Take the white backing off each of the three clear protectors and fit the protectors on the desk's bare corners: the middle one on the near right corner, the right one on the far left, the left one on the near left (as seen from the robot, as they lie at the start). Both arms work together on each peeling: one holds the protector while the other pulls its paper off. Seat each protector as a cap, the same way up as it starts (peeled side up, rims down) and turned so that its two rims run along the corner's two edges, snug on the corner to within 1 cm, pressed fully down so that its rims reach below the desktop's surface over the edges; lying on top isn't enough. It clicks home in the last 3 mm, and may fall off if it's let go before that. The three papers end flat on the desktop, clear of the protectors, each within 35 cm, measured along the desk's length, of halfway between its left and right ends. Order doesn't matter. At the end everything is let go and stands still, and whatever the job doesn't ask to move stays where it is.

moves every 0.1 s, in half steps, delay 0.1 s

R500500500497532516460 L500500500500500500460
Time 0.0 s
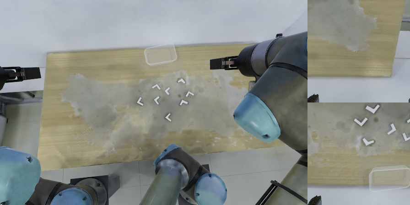C571 R563624324493589545401498488088 L417619309493587549401499489087

R500500500496562532460 L500500500500500500460
R500500500493586544460 L500500500500500500460
R500498500493586544474 L500500500500500500460
R500500500493586544489 L500500500500500500460
R500498500493586544500 L500500500500500500470
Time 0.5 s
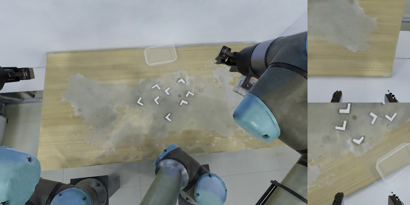C571 R563624324493589545416470545045 L417619309493587549401499489030

R500500502493586544500 L500500500500500500485
R500500500493586545500
R500500500496554528500
R502498500498524512500
hold
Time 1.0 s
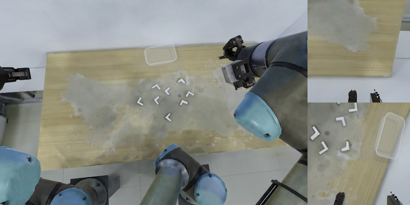C571 R563624324493589545458456580045 L417619309493587549401499489015

hold
hold
L505502507498502500500
L523510529496508501500
L547524558491518502500
L578540587487526505500
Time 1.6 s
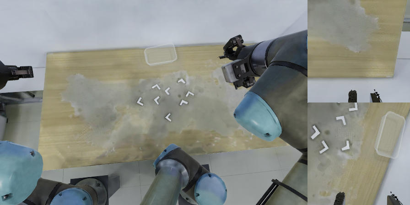C571 R563624324493589545459456580045 L420621314495588547400498494015

L605558609482534507500
L632578623480540508500
L656600629478546508500
L679622624476550509500
L694642612476552509500
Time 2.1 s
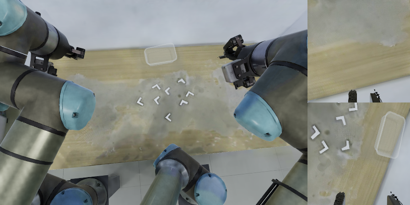C571 R563624324493589545459456580045 L451640340502595532404493526015

L705660594476554509500
L707674574476552509500
L704684549475552511500
L691686526478548510500
L672680506478544508500
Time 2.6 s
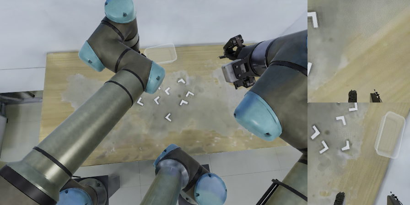C571 R563624324493589545459456580045 L497680356503599512423495564015

L646664493482538507500
L617640485484532507500
L585606482489524506500
L554566486493514503500
L524530493498506502500
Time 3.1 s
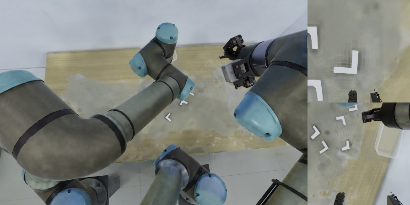C571 R563624324493589545459456580045 L522709353500600500440500580015

L506508499
hold
hold
hold
L480516486500502500500
L443546458500506500500
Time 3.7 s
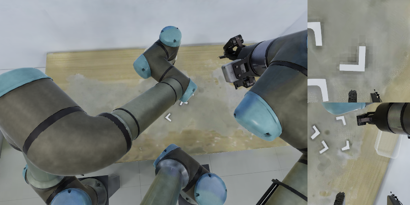C571 R563624324493589545459456580045 L522710352500600500440500580015

L426556444500506500500
L451536462
L484508489
hold
hold
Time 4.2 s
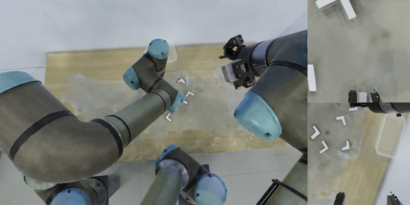C571 R563624324493589545459456580045 L513718345500600500443500582015

hold
L500504500
L500514500
L500518500
L498516498
L498506498
L500504498
hold
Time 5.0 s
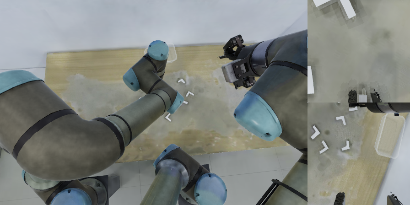C571 R563624324493589545459456580045 L513720345500600500443500582015

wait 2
L500502500500500500484
L500500500500500500484
L500500500500500500485
L500500500500500500493
L500500500500500500493
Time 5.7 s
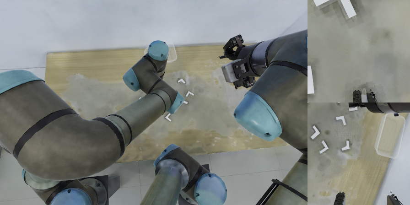C571 R563624324493589545459456580045 L513720345500600500443500582007

L500500500500500500493
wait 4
L500488500
L500476500
L500466500
L502462502
L502470502
L502482502
L500494502
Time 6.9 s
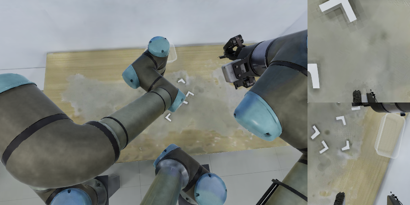C571 R563624324493589545459456580045 L512714345500600500443500582007

L502496502
L502496502
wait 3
L500500500500502498493
L502502498499510496493
L505504497496520489493
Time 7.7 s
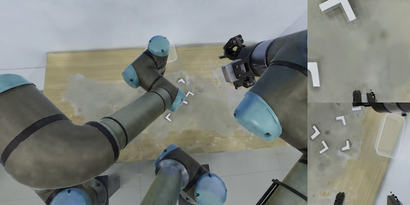C571 R563624324493589545459456580045 L513713345501600500444501583007

L505506493495530485493
L507506493496538481493
L510506492496544479493
L512504492499548475493
L510502492502550472493
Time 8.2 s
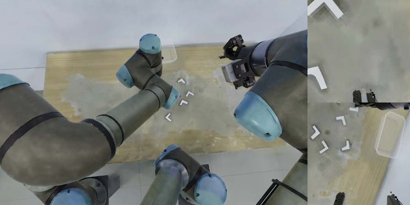C571 R563624324493589545459456580045 L515714344516599495472510596007

L510498492504552470493
L509496494506552471493
L509496494507548473493
L507494495509542475493
L505494497511534478493
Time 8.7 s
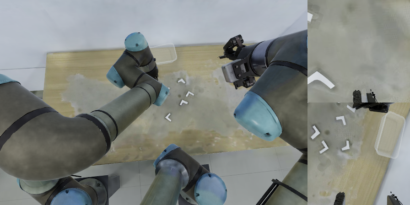C571 R563624324493589545459456580045 L518712343535593490513506599007

L505496497509526484493
L502500498506516489493
L500502498501508496493
L498504498
L498504498
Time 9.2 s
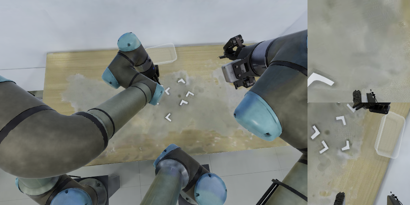C571 R563624324493589545459456580045 L518711343541591489525500597007

hold
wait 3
R498518512499502506500
R494568542493508523500
R483642574485518546500
R463712591473528564500
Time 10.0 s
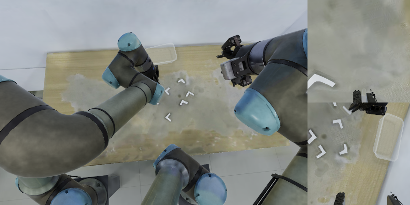C571 R562635331484589542468455583045 L518711343541591489525500597007

R433756578462534576500
R402772550452540578500
R381758513446540575500
R375722481446538565500
R391668466455530552500
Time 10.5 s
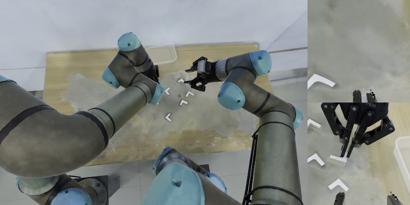C571 R541692340443579522516484597045 L518711343541591489525500597007

R427602469469520533500
R467544483485508513500
R491510494
hold
hold
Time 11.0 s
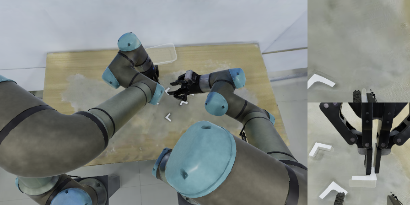C571 R532705336434573517525500597045 L518711343541591489525500597007

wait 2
R491510504
R471532511
R451552513
R451548509
R473526503
R492506500
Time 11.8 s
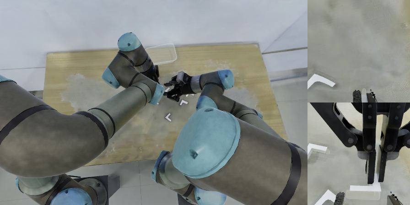C571 R524712338434573517525500597045 L518711343541591489525500597007

hold
hold
hold
R500500500500500500460
R500500500500500500460
R500500500500500500460
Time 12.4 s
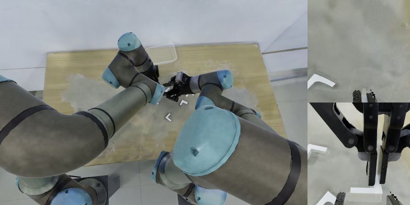C571 R524712338434573517525500597031 L518711343541591489525500597007

R500500500500500500470
R500500500500500500470
R500500500500500500470
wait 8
L494494501
L489490502
L483484505
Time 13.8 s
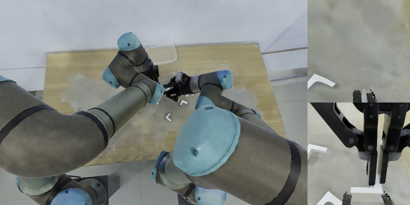C571 R524712338434573517525500597031 L517710343541591489525500597007

L482484507
L482482507
L485484505
L489488504
L495492503
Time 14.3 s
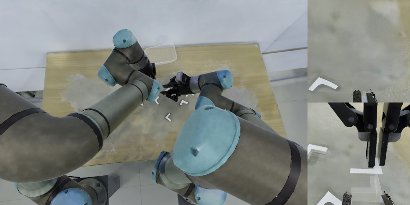C571 R524712338434573517525500597031 L514708344541591489525501597007

L500496502
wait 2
L493506503503500505493
L473524503504498519493
L448546504509498536493
L426556503510498551493
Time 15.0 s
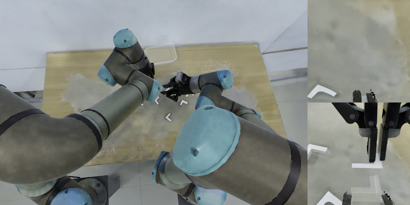C571 R524712338434573517525500597031 L510711345531595492524500597007

L419550508514500554493
L427534510513502549493
L448520506510502533493
L475510501503502515493
L492504498
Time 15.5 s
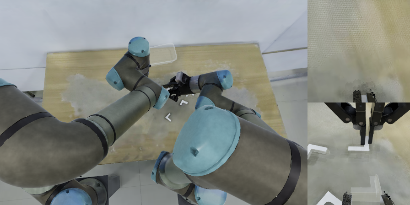C571 R524712338434573517525500597031 L496718346500600500525500597007

hold
hold
hold
L500508500
L500522500
L500528500
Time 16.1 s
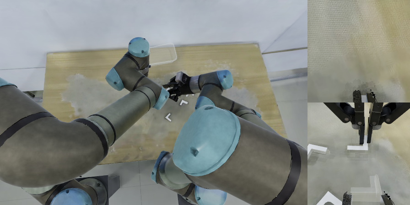C571 R524712338434573517525500597031 L496719346500600500526500597007

L498520498
L498506498
L500502500
hold
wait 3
L500500500502500500514
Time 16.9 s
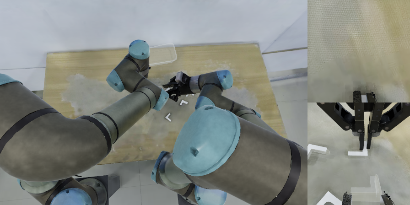C571 R524712338434573517525500597031 L496722346500600499526501597007

L500500500502500500509
L500500498500500500509
hold
hold
hold
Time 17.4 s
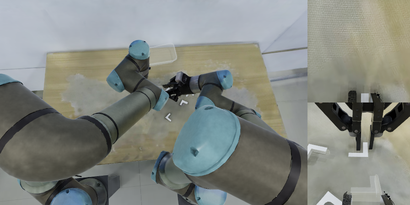C571 R524712338434573517525500597031 L496722346500600499525500597016

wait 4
L500488500
L500476500
L500466500
L500466500
L500466500
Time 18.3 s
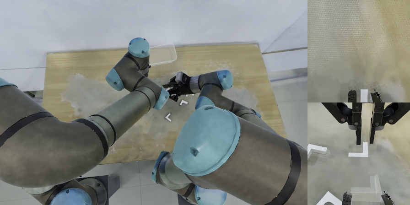C571 R524712338434573517525500597031 L496717346500600500526500597016

L500466500
L500478502
L500492502
hold
hold
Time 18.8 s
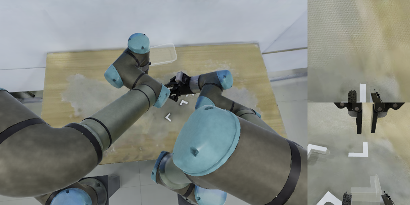C571 R524712338434573517525500597031 L496713346500600500526500597016

hold
R508500500
R531502498500504500490
R565506493498510500490
R599508485498516502490
R624510474496520501490
R638508461495522503490
R646508446495526503490
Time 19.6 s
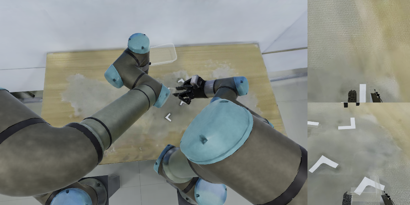C571 R546714334436573523537502593031 L496713346500600500526500597016

R646504432497528505490
R641502418498528508490
R628498410502528511490
R613496406504528511490
R594492407506528509490
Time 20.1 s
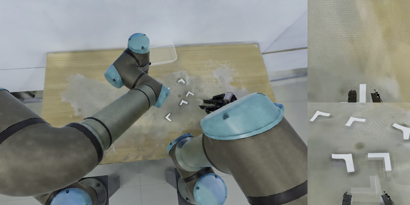C571 R578714316438569537556506582031 L496713346500600500526500597016

R577490409506526509490
R562488417508524510490
R547488428508522510490
R532488441507518507490
R521492457505514505490
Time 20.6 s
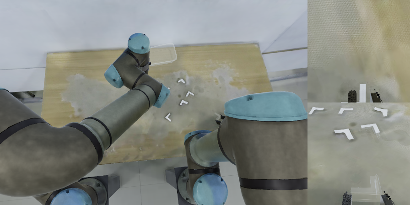C571 R592711298442562553570506571031 L496713346500600500526500597016

R511494476504508503490
R502498490
hold
hold
hold
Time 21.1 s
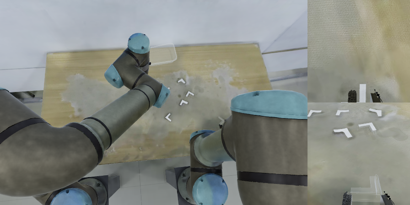C571 R593710295443561555573505568031 L496713346500600500526500597016

hold
R521500496502504500490
R580496486507518504490
R660498463515536507490
R727506425522552511490
R757522380527562509490
R754538341527566506490
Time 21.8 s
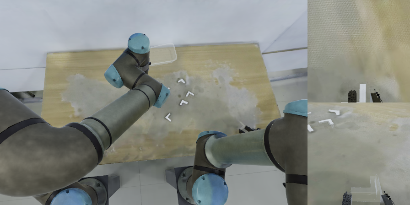C571 R630711283460550576589503545031 L496713346500600500526500597016

R719552322526564503490
R668554332520552502490
R602542380514534501490
R544520444506516501490
R511506488
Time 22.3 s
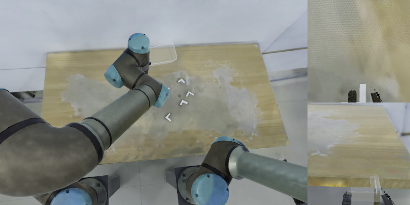C571 R664721252490538592599500511031 L496713346500600500526500597016

hold
hold
hold
R535504507
R602510522
R629512530500502500490
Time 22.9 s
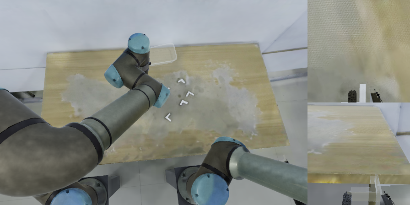C571 R670721253490538592599500511031 L496713346500600500526500597016

R585508523
R523502507
hold
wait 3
R498504528
R493512584
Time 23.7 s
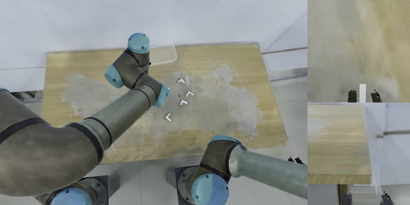C571 R681723257491538592600500510031 L496713346500600500526500597016

R489514608
R492508572
R498502520
hold
hold
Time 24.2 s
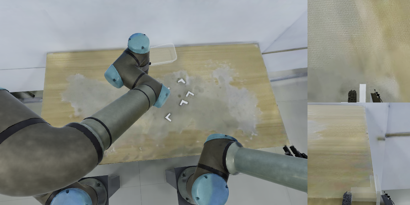C571 R679724270491538592600500510031 L496713346500600500526500597016

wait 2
R500504500
R500504500
R500506500
R500506500
R500506500
R500506500
R500506500
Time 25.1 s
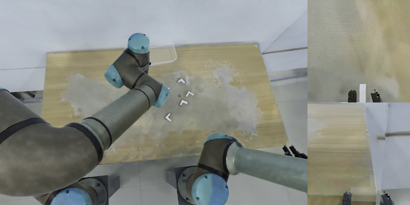C571 R679725270491538592600500510031 L496713346500600500526500597016

R500506500
R500506500
R500506500
R500506500
hold
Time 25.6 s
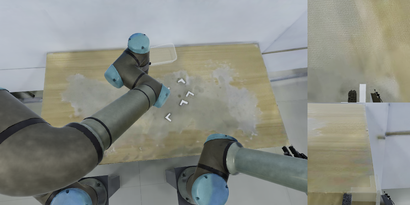C571 R679726270491537592600501510031 L496713346500600500526500597016

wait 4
R500504500
R500504500
R500504500
R500504500
R500504500
R500504500
R500504500
R500504500
R500504500
R500504500
R500504500
R500504500
R500504500
R500504500
R500504500500500500514
R500504500500500500514
R500504500500500500514
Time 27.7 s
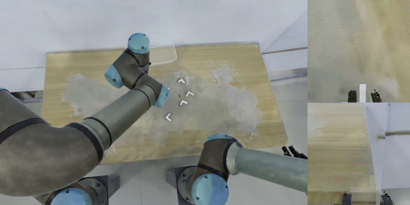C571 R679727270491538592600500510036 L496713346500600500526500597016

R500502500500500500508
hold
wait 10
R503476484
R510418449
R510362418
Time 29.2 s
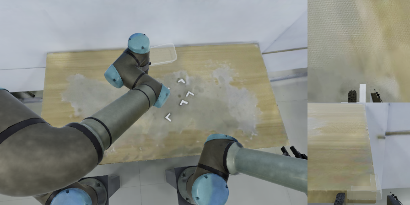C571 R680723267491537592600501510044 L496713346500600500526500597016

R505366424
R498426461
R498478489
hold
hold
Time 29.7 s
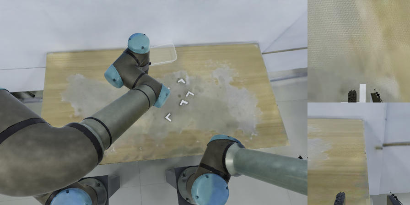C571 R681706258491537592600501510044 L496713346500600500526500597016

hold
L500500500500456500500
L500500500500414500500
L500500500500382500500
L500500498500382500500
L500498498500382500500
L500498500500382500500
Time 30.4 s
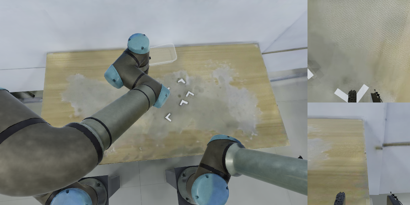C571 R681706258491538592600500510044 L495713346500600500448500585016

L500498500500426500500
L500498500500470500500
hold
hold
hold
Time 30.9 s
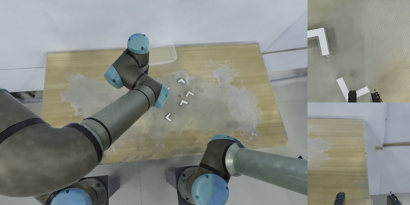C571 R681706258491538592600500510044 L495713346500600500424500565016

L529496508500498500500
L604492521500494500500
L702486528500488500500
L778486517500482500500
L800488491500480500500
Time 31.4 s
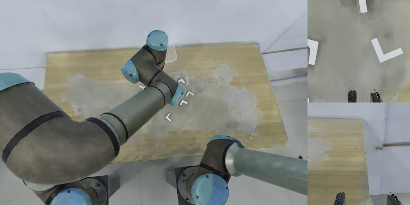C571 R681706258491538592600500510044 L525711350500600500420500560016

L769494469500484500500
L686498466500490500500
L586502480
L521502496
hold
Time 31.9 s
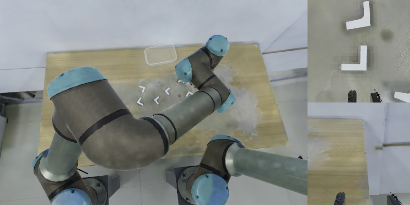C571 R681706258491538592600500510044 L563710345500600500415500553016

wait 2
L486518479
L461548439
L449558420
L466534446
L489508484
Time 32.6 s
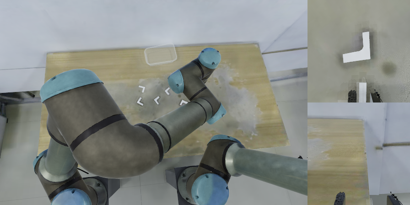C571 R681706258491538592600500510044 L556718335500600499415500553016

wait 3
L500504500
L500514500
L500518500
L500516498
L500508498
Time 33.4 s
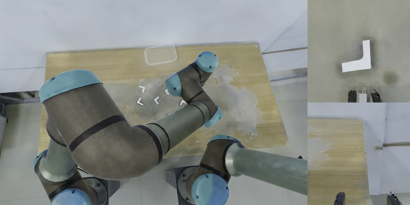C571 R681706258491538592600500510044 L556720335501600500415501553016

L498504498
hold
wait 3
L500502500500502500483
L500500500500502500483
L500500500500502500485
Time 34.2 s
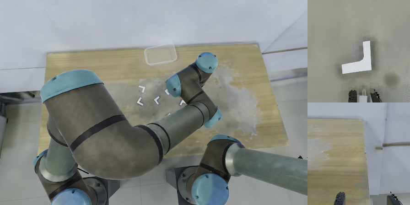C571 R681706258491538592600500510044 L556720335500600500416500554007

L500500500500500500493
L500500500500500500493
L500500500500500500493
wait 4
L500488500
L500476500
L500464500
L504462503
L504470503
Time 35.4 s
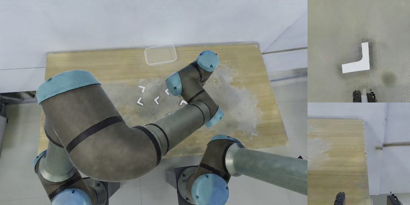C571 R681706258491538592600500510044 L555716335500600499416500554007

L504482503
L502492500
L502496500
L502496500
L502496500
L502496500
hold
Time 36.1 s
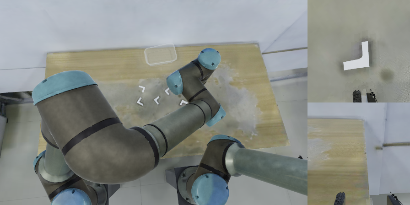C571 R681706258491538592600500510044 L556714335500600500416500554007

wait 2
L498500502
L493500503500504500493
L487500505498510498493
L478502506497518495493
L472504509495524493493
L465504509496528491493
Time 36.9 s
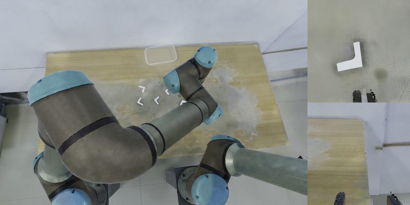C571 R681706258491537592600500510044 L553714336503600498421503562007

L459502510496532489493
L455502509496536487493
L453502509496540487493
L451502511497542485493
L447500510499542484493
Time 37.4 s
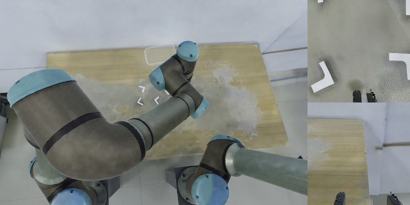C571 R681706258491537592600500510044 L543714338511599493443512581007

L445500509502544482493
L445498507504546480493
L446498505504546478493
L446496503506544479493
L448496504508544479493
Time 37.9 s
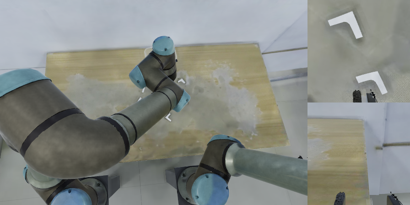C571 R681706258491537592600500510044 L531714340524596490477516596007

L451494502510542480493
L453496501510540480493
L455494499512536482493
L461494500511534484493
L465494499511530486493
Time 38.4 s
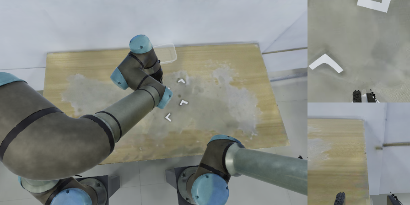C571 R681706258491537592600500510044 L521712340535593489510508599007

L470496498511524488493
L474496497508520489493
L482498498506514491493
L488498500503510495493
L494500499
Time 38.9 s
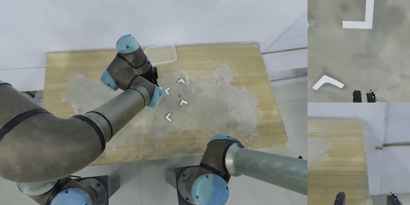C571 R681706258491537592600500510044 L516711340541591489525500597007

hold
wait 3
R498500508498498500500
R490500531498494500500
R475500564496486499500
R458500600494480501500
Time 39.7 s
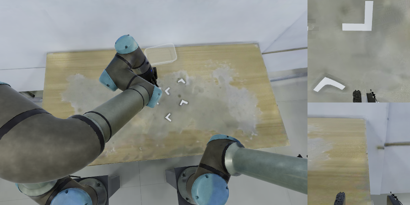C571 R679706263488539591599500513044 L516711340541591489526500597007

R440498627490472500500
R419498649488468500500
R396498663486462499500
R372498672484458499500
R347498673484456497500
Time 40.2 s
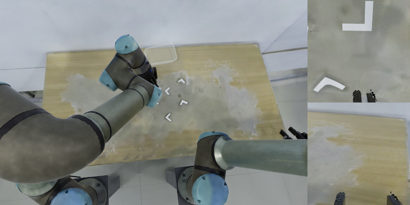C571 R659705296465547581592502538044 L516711340541591489526500597007

R323498668485454493500
R303500656485452491500
R286500639484452491500
R272500617486452489500
R265498594488454487500
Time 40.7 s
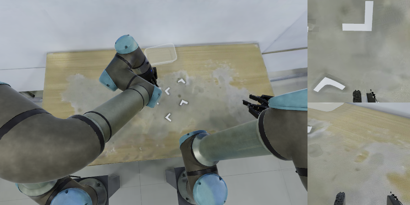C571 R614705330443559557572504569044 L516711340541591489526500597007

R264500569490454488500
R267500543491456486500
R278500521493460486500
R292500501496462487500
R311500486498466489500
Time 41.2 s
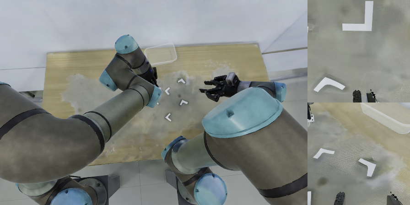C571 R563705340434568532545502589044 L516711340541591489526500597007

R333502477498470489500
R359500472498476489500
R387500471500480492500
R420500474501484496500
R453502482500490498500
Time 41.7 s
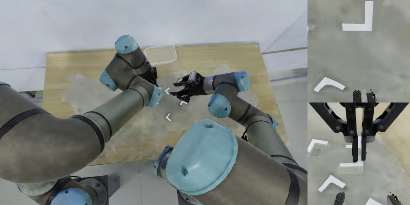C571 R532705335434573519527500596044 L516711340541591489526500597007

R479502492
R494500499
hold
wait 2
R491510502
R469530510
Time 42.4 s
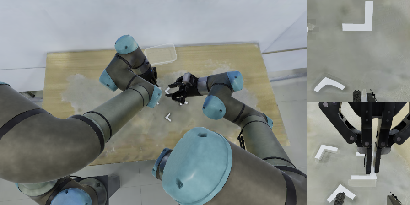C571 R529705334434573517525500597044 L516711340541591489526500597007

R449550512
R449548508
R473526503
R492508500
hold
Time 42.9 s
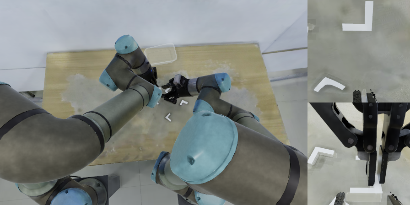C571 R522712335434573517525500597044 L516711340541591489526500597007

hold
hold
R500500500500498500460
R500500500500498500460
R500500500500500500460
R500500500500500500470
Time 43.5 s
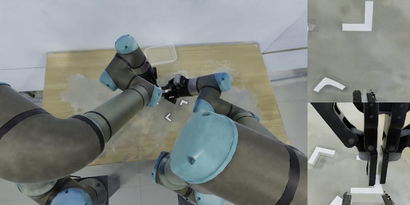C571 R522712335434573517525500597031 L516711340541591489526500597007

R500500500500500500470
R500500500500500500470
hold
hold
hold
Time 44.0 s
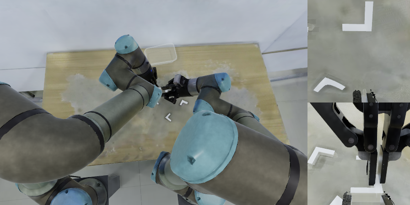C571 R522713335434573517525500597031 L516711340541591489526500597007

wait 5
L494496501
L489490504
L483486505
L480484506
L484482507
L484480507
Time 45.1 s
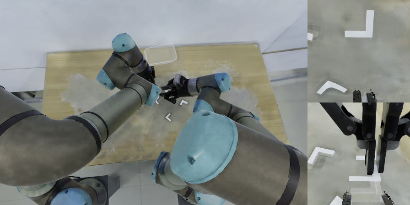C571 R522713335434573517525500597031 L512709341541591488526501597007

L491486504
L497492504
L502496502
L502496502
L502496502
L502496502
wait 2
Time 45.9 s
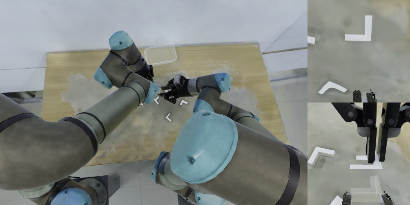C571 R522713335434573517525500597031 L511707341541591489526501597007

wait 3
L498508512501498506493
L494524540504498519493
L489546573509498538493
L485556597512500551493
L483554603514500554493
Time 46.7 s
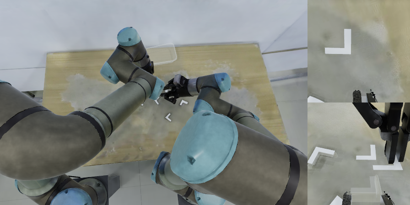C571 R522713335434573517525500597031 L510713352523597494525500597007

L484540591513502547493
L490526561508502532493
L494512527503502515493
L497508505
L498504500
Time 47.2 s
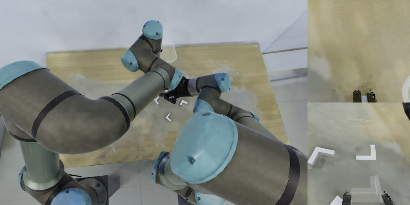C571 R522713335434573517525500597031 L508718365500600500526500597007

L498504498
L496504497
L496504497
L498504500
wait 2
L500506500
L500520500
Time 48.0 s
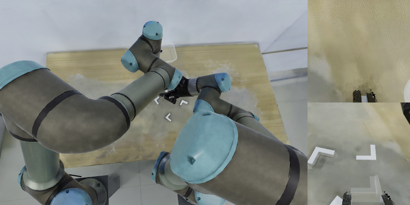C571 R522713335434573517525500597031 L508719365500600500526500597007

L500526500
L500520500
L500506500
hold
hold
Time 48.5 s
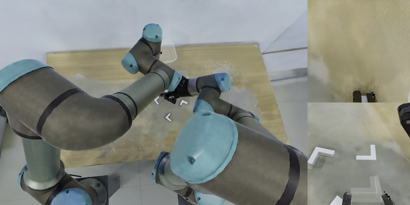C571 R522713335434573517525500597031 L508722365500600500526500597007

hold
L500500500500500500537
L500500500500500500537
L500500500500500500536
L500500500500500500525
L500500500500500500513
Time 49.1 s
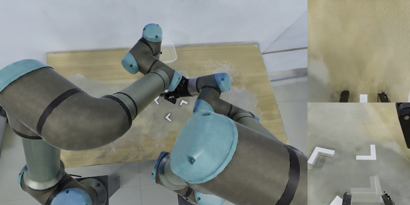C571 R522713335434573517525500597031 L508722365500600500526500597042

hold
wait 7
L500488500
L500476500
L500466500
L502468500
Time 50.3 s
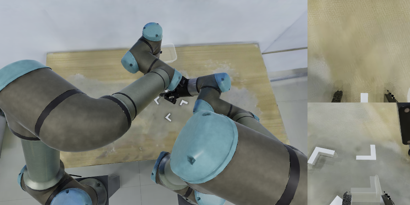C571 R522713335434573517525500597031 L507719365500600499526500597044

L500480500
L502490502
L502496502
hold
hold
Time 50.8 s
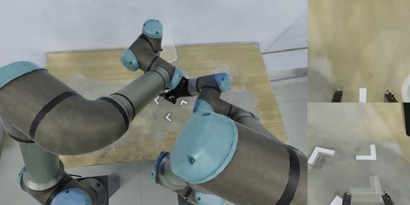C571 R522713335434573517525500597031 L508717365500600500526500597044

hold
L501498496498498498500
L502498482496498489500
L505496464491498476500
L506492448487498465500
L510482439483498454500
L512470431484498448500
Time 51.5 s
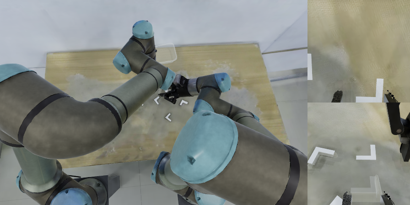C571 R522713335434573517525500597031 L509715357520598492524503597044

L513458427485498444500
L510448429487498444500
L507440436490500447500
L503440444493500454500
L501448455497500465500
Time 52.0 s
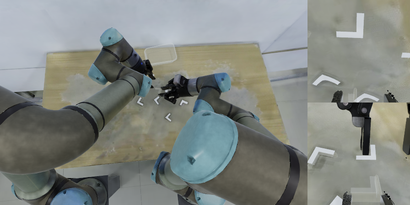C571 R522713335434573517525500597031 L511704342558579483525502597044

L500466471498500477500
L500484488500500490500
L500496498
hold
hold
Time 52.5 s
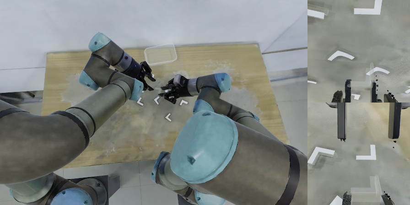C571 R522713335434573517525500597031 L511699338566573483525500597044

hold
L515524497
L545564489
L556584483
L538556485
L509518494
hold
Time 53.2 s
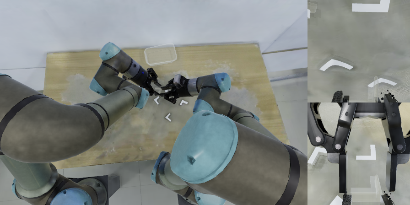C571 R522713335434573517525500597031 L519710336566573483525500597044

hold
hold
L500502500500500500460
L500502500500500500460
L500500500500500500460
L500502500500500500469
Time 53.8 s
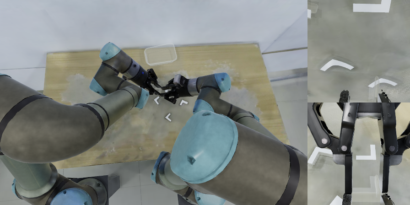C571 R522713335434573517525500597031 L519710336566573483525500597031

L500502500500500500469
L500502500500500500469
hold
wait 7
R500500500500500500514
R500500500500500500514
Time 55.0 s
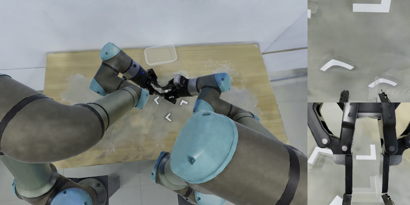C571 R522713335434573517525500597031 L519710336566573483525500597031

R500500500500500500514
R500500500500500500509
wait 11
L495500505500498502490
L479504524497488505490
L453508550494476511490
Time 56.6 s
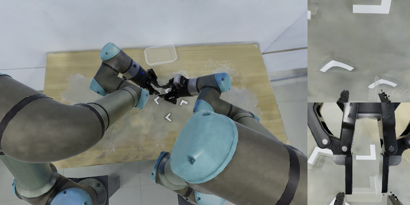C571 R522713335434573517525500597045 L518711337565574484523501597031

L425510579491460516490
L397512598487448522490
L369514612485436525490
L343512619485428525490
L321510621485420525490
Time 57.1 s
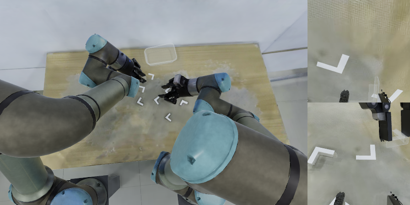C571 R522713335434573517525500597045 L493714359555583502480511597031

L299506617485414525490
L280502609485408525490
L269496594487406524490
L262492579490406520490
L265486561493408517490
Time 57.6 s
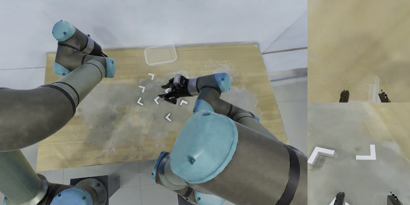C571 R522713335434573517525500597045 L444714382529593523420510559031

L273484544495412515490
L291480527497420514490
L313480516500430512490
L346482506500442508490
L384486501501456506490
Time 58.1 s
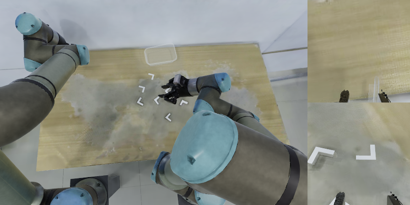C571 R522713335434573517525500597045 L398710389502595530400502501031

L427490500501474504490
L467494500500488502490
L492496500
hold
hold
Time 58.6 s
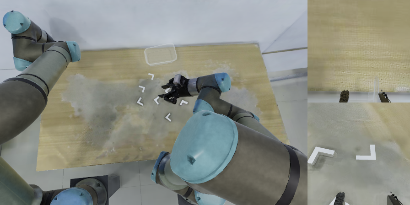C571 R522713335434573517525500597045 L389709388497595530401500490031

hold
L464496505
L397494506
L367492504
L412496501
L473498501
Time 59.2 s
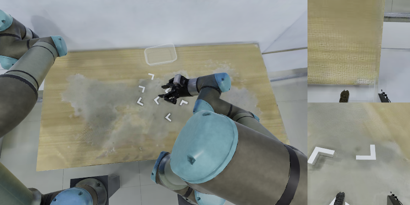C571 R522713335434573517525500597045 L371708389497595530401500489031

hold
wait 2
L501524506502502492490
L499566516503500474490
L498582520505500466490
L497552514502500478490
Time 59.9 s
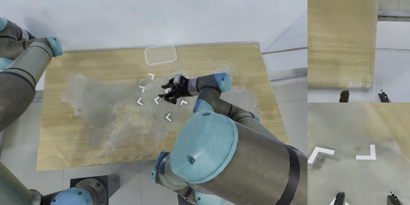C571 R522713335434573517525500597045 L371717391509594532401513490031

L499514504501500494490
hold
hold
hold
L500500500
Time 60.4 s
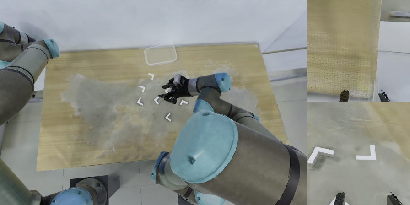C571 R522713335434573517525500597045 L371719392511594532402515490031

L500504500
L500506500
L500508500
L500508500
L500508500
L500508500
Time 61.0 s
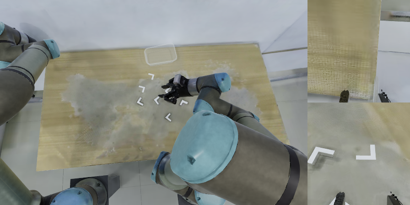C571 R522713335434573517525500597045 L371720392511594532402515490031

L500508500
L500510498
L500510498
L500512498
L500512498
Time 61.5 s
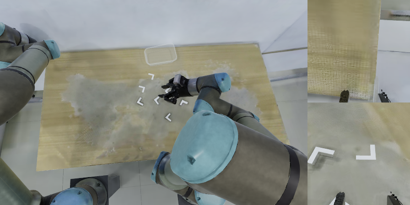C571 R522713335434573517525500597045 L371720392511594533402515490031

L500514498
L500514498
L500512498
L500510500
L500508500
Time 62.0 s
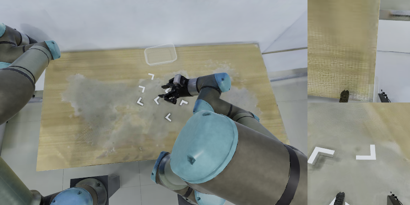C571 R522713335434573517525500597045 L371721392511594533402515490031

L500506500
L500506498
L500504498
L500504498
L500504498
L500504500
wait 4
L500504498
L500506498
L500506498
L500506498
L500508498
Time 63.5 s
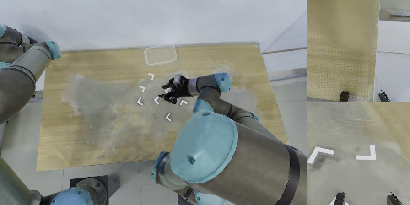C571 R522713335434573517525500597045 L371722392511594533402515490031

L500508498
L500508498
L500508498
L500506498
L500506498
L500506498
L500506498
L500506498
L500506498
L500506498
L500506498
L500506498
L500506498
L500506498
L500508498
L500510498
L500510498
L500510498
L500510498
L500508498
L500508498
L500508498
L500508498
L500508498
L500508498
L500508498
L500508498
L500508498
L498508498
L498506498498500500514
L498506498498500500513
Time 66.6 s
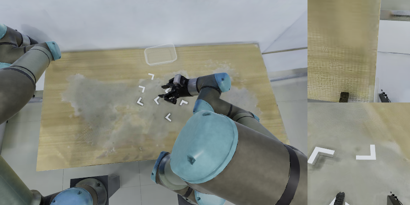C571 R522713335434573517525500597045 L371723392511594533402516490031

L500506498498500500513
L500504498500500500508
hold
hold
hold
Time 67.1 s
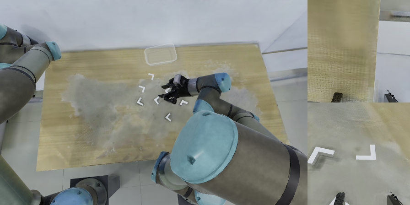C571 R522713335434573517525500597045 L371723392512594532402516490044

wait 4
L500490498
L501478496
L501466494
L499462494
L499462494
L499464494
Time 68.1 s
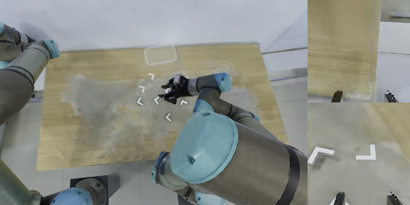C571 R522713335434573517525500597045 L371718391512594532402516490044

L499462494
L499466496
L498478498
L500490500
L500494502
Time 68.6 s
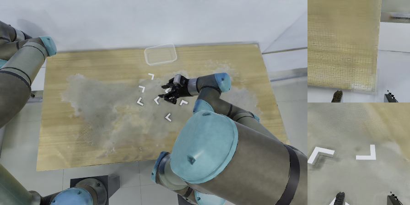C571 R522713335434573517525500597045 L371713390512594532402516490044

L500494502
L498494502
L498494502
L500494502
L500496502
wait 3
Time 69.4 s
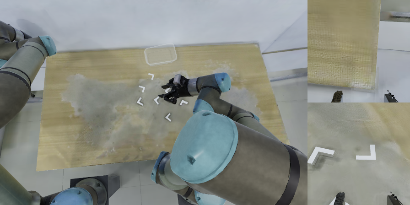C571 R522713335434573517525500597045 L371713390512594532402516490044

R500500500530466492472
R500500500560432484472
R500500500584406478473
R500500500584406478489
R500500500584406480500
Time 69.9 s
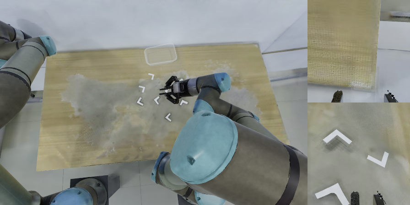C571 R522713335434573517476458588017 L371713390512594532402516490044

R500500500582408480500
R500500500552442486500
R502500502522476494500
hold
hold
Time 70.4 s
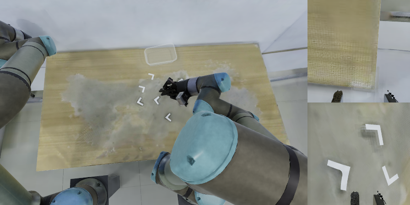C571 R522713335434573516443437552017 L371712390512594532402516490044

hold
R496502499503494496500
R483508493507478487500
R462514484513454474500
R445518479520430463500
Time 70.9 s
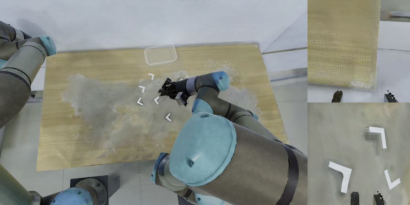C571 R519714334438577511432439542017 L371712390512594532402516490044

R436518475523410456500
R429514476528396453500
R425504479530388451500
R420494484530386453500
R419482488529390455500
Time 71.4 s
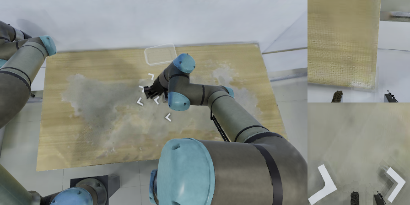C571 R503716329470595492412470464017 L371712390512594532402516490044

R420476492527398458500
R426470493523412466500
R440474496518432473500
R460480496511456484500
R482492496505480493500
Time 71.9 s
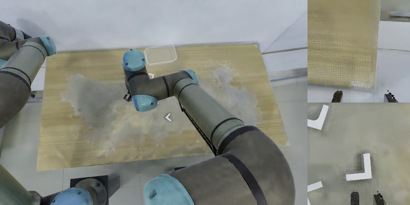C571 R488710328499600499449499414017 L371712390512594532402516490044

R496498499
hold
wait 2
R521518488
R560548463
R577560452500498500500
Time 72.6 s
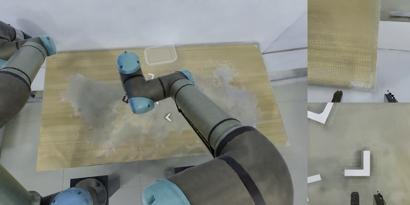C571 R491713326500600500451500413017 L371712390512594532402516490044

R549538467
R514510491
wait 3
R500504500
R500514500
R500520500
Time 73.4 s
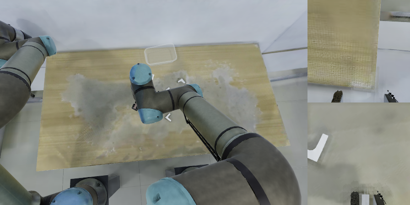C571 R497718322499600500452500412017 L371713390512594532402516490044

R500516498
R500506498
hold
hold
hold
R500502498498500500484
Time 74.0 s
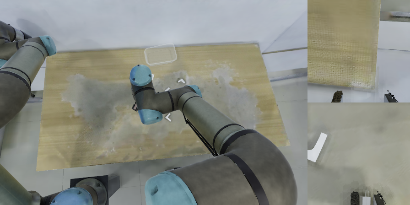C571 R497720321500600500452500412017 L371713390512594532402516490044

R500502500498500500484
R500502500498500500485
R500502500500500500494
R500500500500500500494
R500500500500500500494
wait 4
R500488500
R500476500
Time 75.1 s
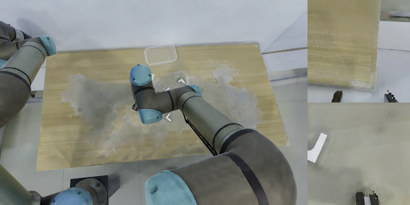C571 R497720321500600499452499412007 L371713390512594532402516490044

R500466500
R497464504
R497472504
R497484504
R500494502
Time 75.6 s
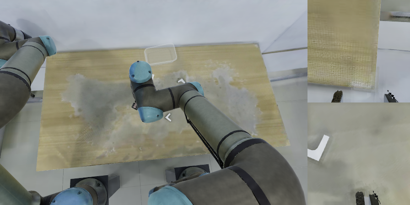C571 R497714321500600499452499412007 L371713390512594532402516490044

R499496504
R499496504
hold
hold
hold
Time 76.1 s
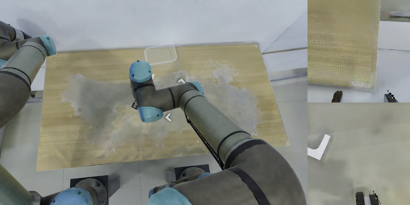C571 R497714321500600499452499412007 L371713390512594532402516490044

R500500500500498502494
R496502501500490510494
R493504505500480520494
R488504508500470531494
R487500512503466535494
R485494515508462540494
R486488518514464540494
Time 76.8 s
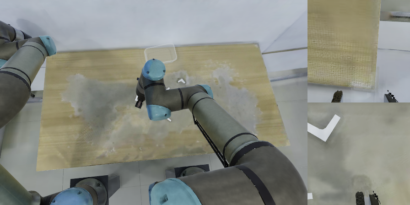C571 R495714324477597499473492404007 L371713390512594532402516490044

R488484518517468536494
R493484515517476528494
R496488511513484517494
R499496504507492507494
hold
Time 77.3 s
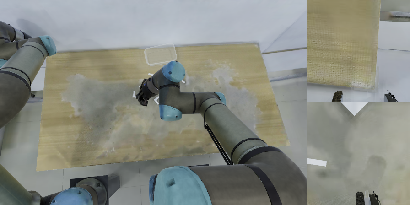C571 R493711327458591503492500400007 L371713390512594532402516490044

hold
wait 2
L504500499
L515500497499496496500
L534498495498492491500
L552494494496486487500
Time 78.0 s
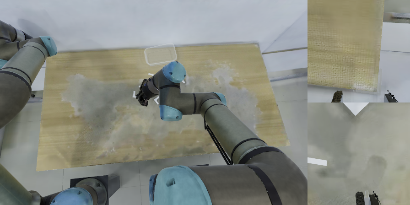C571 R493711327458591503492500400007 L374713390513594532402518488044

L571496490495484485500
L584496486494480480500
L598494481493476476500
L609492477491472474500
L618492471487470471500
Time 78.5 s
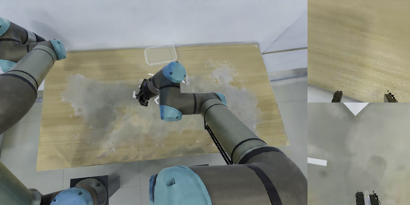C571 R493711327458591503492500400007 L393713386523593529410532470044

L626492464484470470500
L629492457480468467500
L635492450478466469500
L634490443476464469500
L633488435471464470500
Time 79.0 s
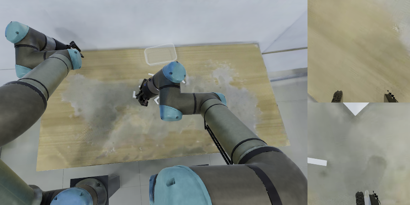C571 R493711327458591503492500400007 L423711376539589522431544443044

L628488430469464469500
L625486425467466471500
L620486422465466473500
L612486419464468474500
L604486417462470476500
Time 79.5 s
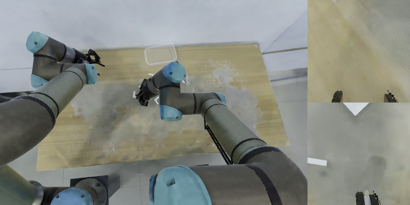C571 R493711327458591503492500400007 L451709359554584512460537416044

L596486419464472478500
L587486422463474482500
L577488424466476485500
L565488429468478487500
L556488436472482488500
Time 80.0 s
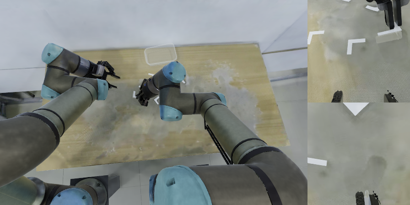C571 R493711327458591503492500400007 L470707341564577501482515403044

L548488446475484491500
L538490455479488494500
L525494466485490495500
L515496478490496498500
L506496491
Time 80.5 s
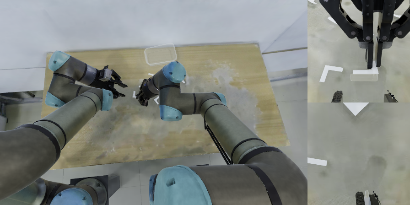C571 R493711327458591503492500400007 L478705331568573495492501400044

L502496498
hold
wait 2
L516512501
L547538497
L560552494
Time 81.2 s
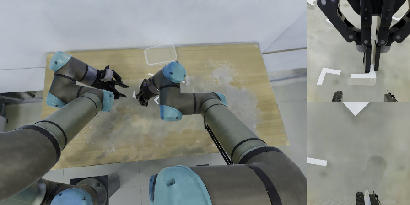C571 R493711327458591503492500400007 L482707331568573495492501400044

L538536493
L511512496
hold
hold
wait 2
L500502498500500500460
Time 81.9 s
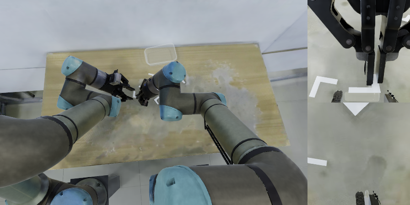C571 R493711327458591503492500400007 L486711331568573495492500400044

L500500500500500500460
L500500500500500500460
L500500500500500500468
L500500500500500500469
L500500500500500498469
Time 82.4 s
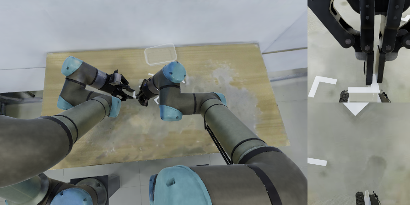C571 R493711327458591503492500400007 L487711330568573495492500400031

hold
hold
hold
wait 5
R506494501
R512488500
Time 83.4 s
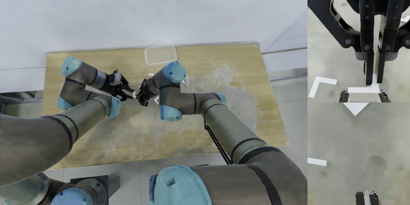C571 R493711327458591503492500400007 L487711330568573495492500400031

R518484500
R518484500
R516484499
R516484499
R510488500
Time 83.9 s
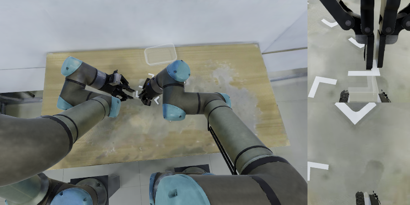C571 R497708326458591503492500400007 L487712330568573495492500400031

R504494501
hold
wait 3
R505506495499500494494
R519526475496500481494
R542548453493500462494
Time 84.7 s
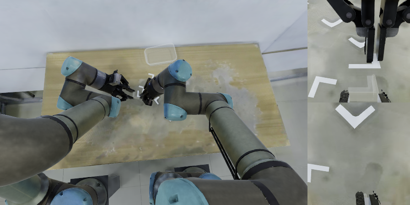C571 R499708325462592503492499400007 L487712330568573495492500400031

R560558437494500450494
R570552437497500444494
R566536448498500451494
R547520467499500465494
R524508484499500484494
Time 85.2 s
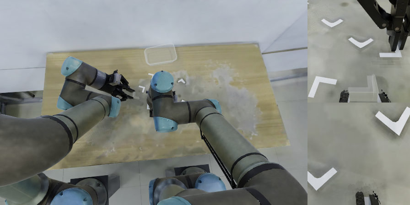C571 R512718314498600500492500400007 L487712330568573495492500400031

R505504493
hold
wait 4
R500510498
R500522498
R500528498
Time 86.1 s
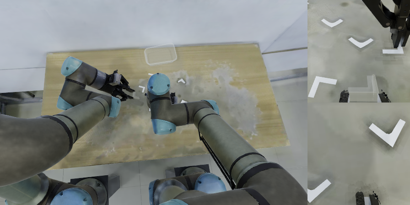C571 R513720313500600500492500400007 L487712330568573495492500400031

R500518500
R502506500
hold
hold
hold
R500498500500500500514
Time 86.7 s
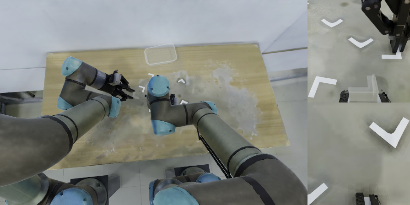C571 R513722313500600499492499400007 L487711330568573495492500400031

R500498500500500500510
R500498500500500500510
hold
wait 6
R500488500
R500476500
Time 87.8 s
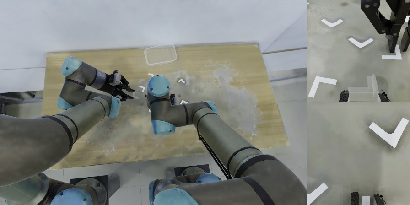C571 R513722312500600499492499400017 L487711330568573495492500400031

R500468502
R500468500
R500468500
R500466500
R500480502
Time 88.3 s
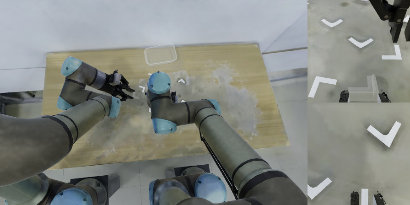C571 R513714312500600499492499400017 L487711330568573495492500400031

R500492500
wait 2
L493500503
L471502511499498504490
L441502519499498506490
L409500527496496507490
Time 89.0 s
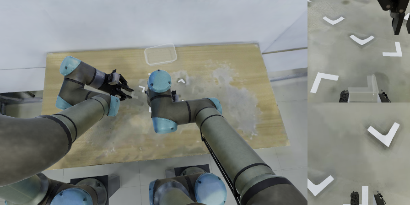C571 R513713313500600500492500400017 L482712332567574495493500400031

L383496525497496505490
L359492521495496505490
L343488509493498505490
L333480497491498502490
L331472480492496500490
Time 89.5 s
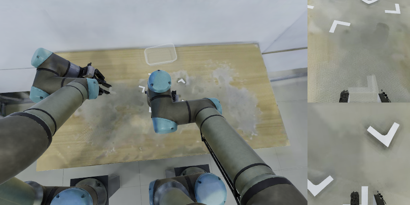C571 R513713313500600500492500400017 L450710336564576493495495400031

L336466465492496498490
L346460453493498496490
L362458446493498493490
L381456443496498491490
L405462446496498491490
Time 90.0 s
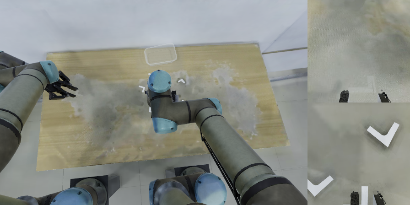C571 R513713313500600499492500400017 L417701325567573490497489401031

L431468456497498493490
L459480471
L482492486
L495498497
hold
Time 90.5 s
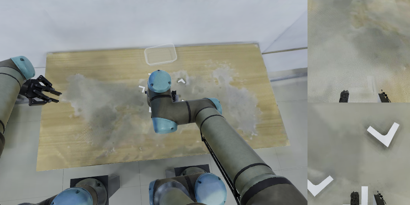C571 R513713313500600499492500400017 L407696319569571490498488401031

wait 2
L489506494
L460518476499500496490
L423538448498498489490
L388554416498496481490
L372566387498494477490
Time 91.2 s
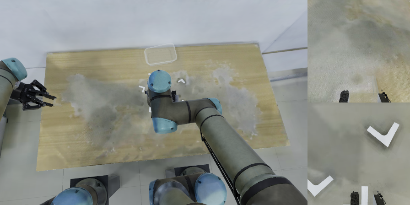C571 R513713313500600499492500400017 L396702311573567490498487401031

L368568363504492472490
L380566345508490469490
L396560338513488466490
L418552341515486466490
L439544357517486469490
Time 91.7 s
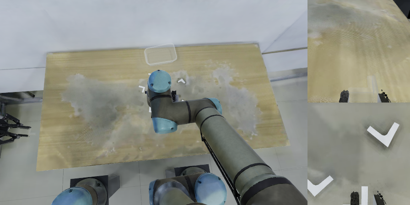C571 R513713313500600499492500400017 L369716277588548500504494400031

L461532388515488476490
L479520431509492485490
L492508468504496493490
L498504491
hold
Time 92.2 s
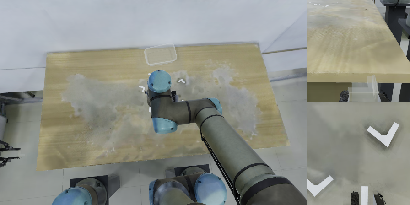C571 R513713313500600499492500400017 L364720262593537509509500400031

hold
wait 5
L507502463
L525508395
L535508366
L524504413
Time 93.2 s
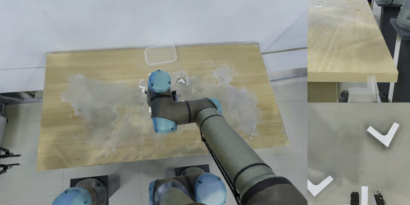C571 R513713313500600499492500400017 L367721248593536509509500400031

L507500475
hold
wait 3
L528504504
L582512510
L606514511
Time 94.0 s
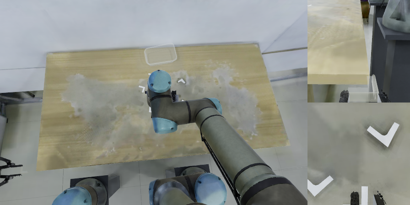C571 R513713313500600499492500400017 L373722245593537509509500400031

L570508506
L522502502
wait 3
L500502500
L502504500
L502504500
L500506500
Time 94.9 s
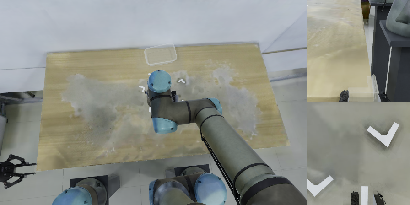C571 R513713313500600499492500400017 L382724246593537509509500400031

L500506500
L500506500
L500506500
L500506500
L500508500
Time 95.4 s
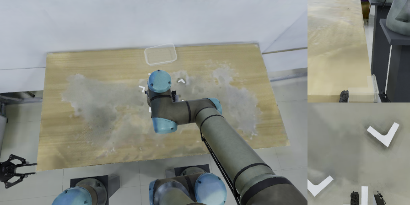C571 R513713313500600499492499400017 L382724246593536509509500400031

L500508500
L500508500
L500504500
hold
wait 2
L500502500502500502514
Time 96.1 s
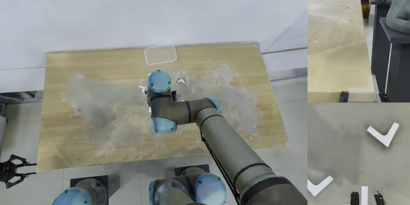C571 R513713313500600499492499400017 L382725246593537509509500400031

L500502500502500502513
L500502500500500502513
L500500500500500500508
hold
hold
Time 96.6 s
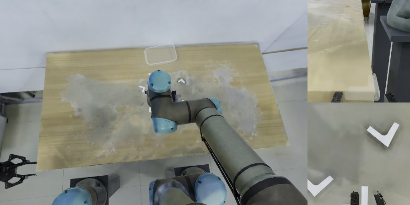C571 R513713313500600499492499400017 L382726246592538509509500400044

hold
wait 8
L474490499
L413464495
L362438488
L373438485
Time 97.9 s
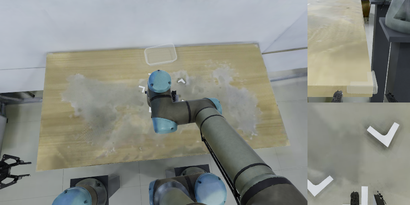C571 R513713313500600499492499400017 L370720245592537509509500400044

L433466489
L482492496
hold
hold
hold
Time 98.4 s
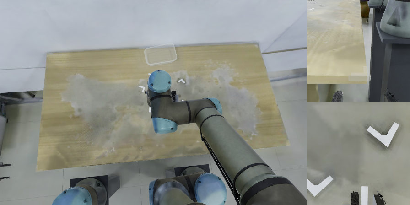C571 R513713313500600499492499400017 L361715244592537509509500400044

hold
hold
hold
hold
hold
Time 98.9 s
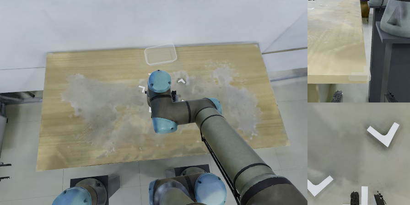C571 R513713313500600499492499400017 L361716244592537509509500400044

hold
hold
hold
hold
hold
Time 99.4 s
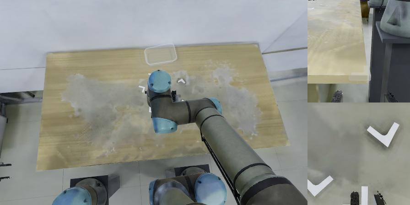C571 R513713313500600499492499400017 L361716244592537509509500400044

done
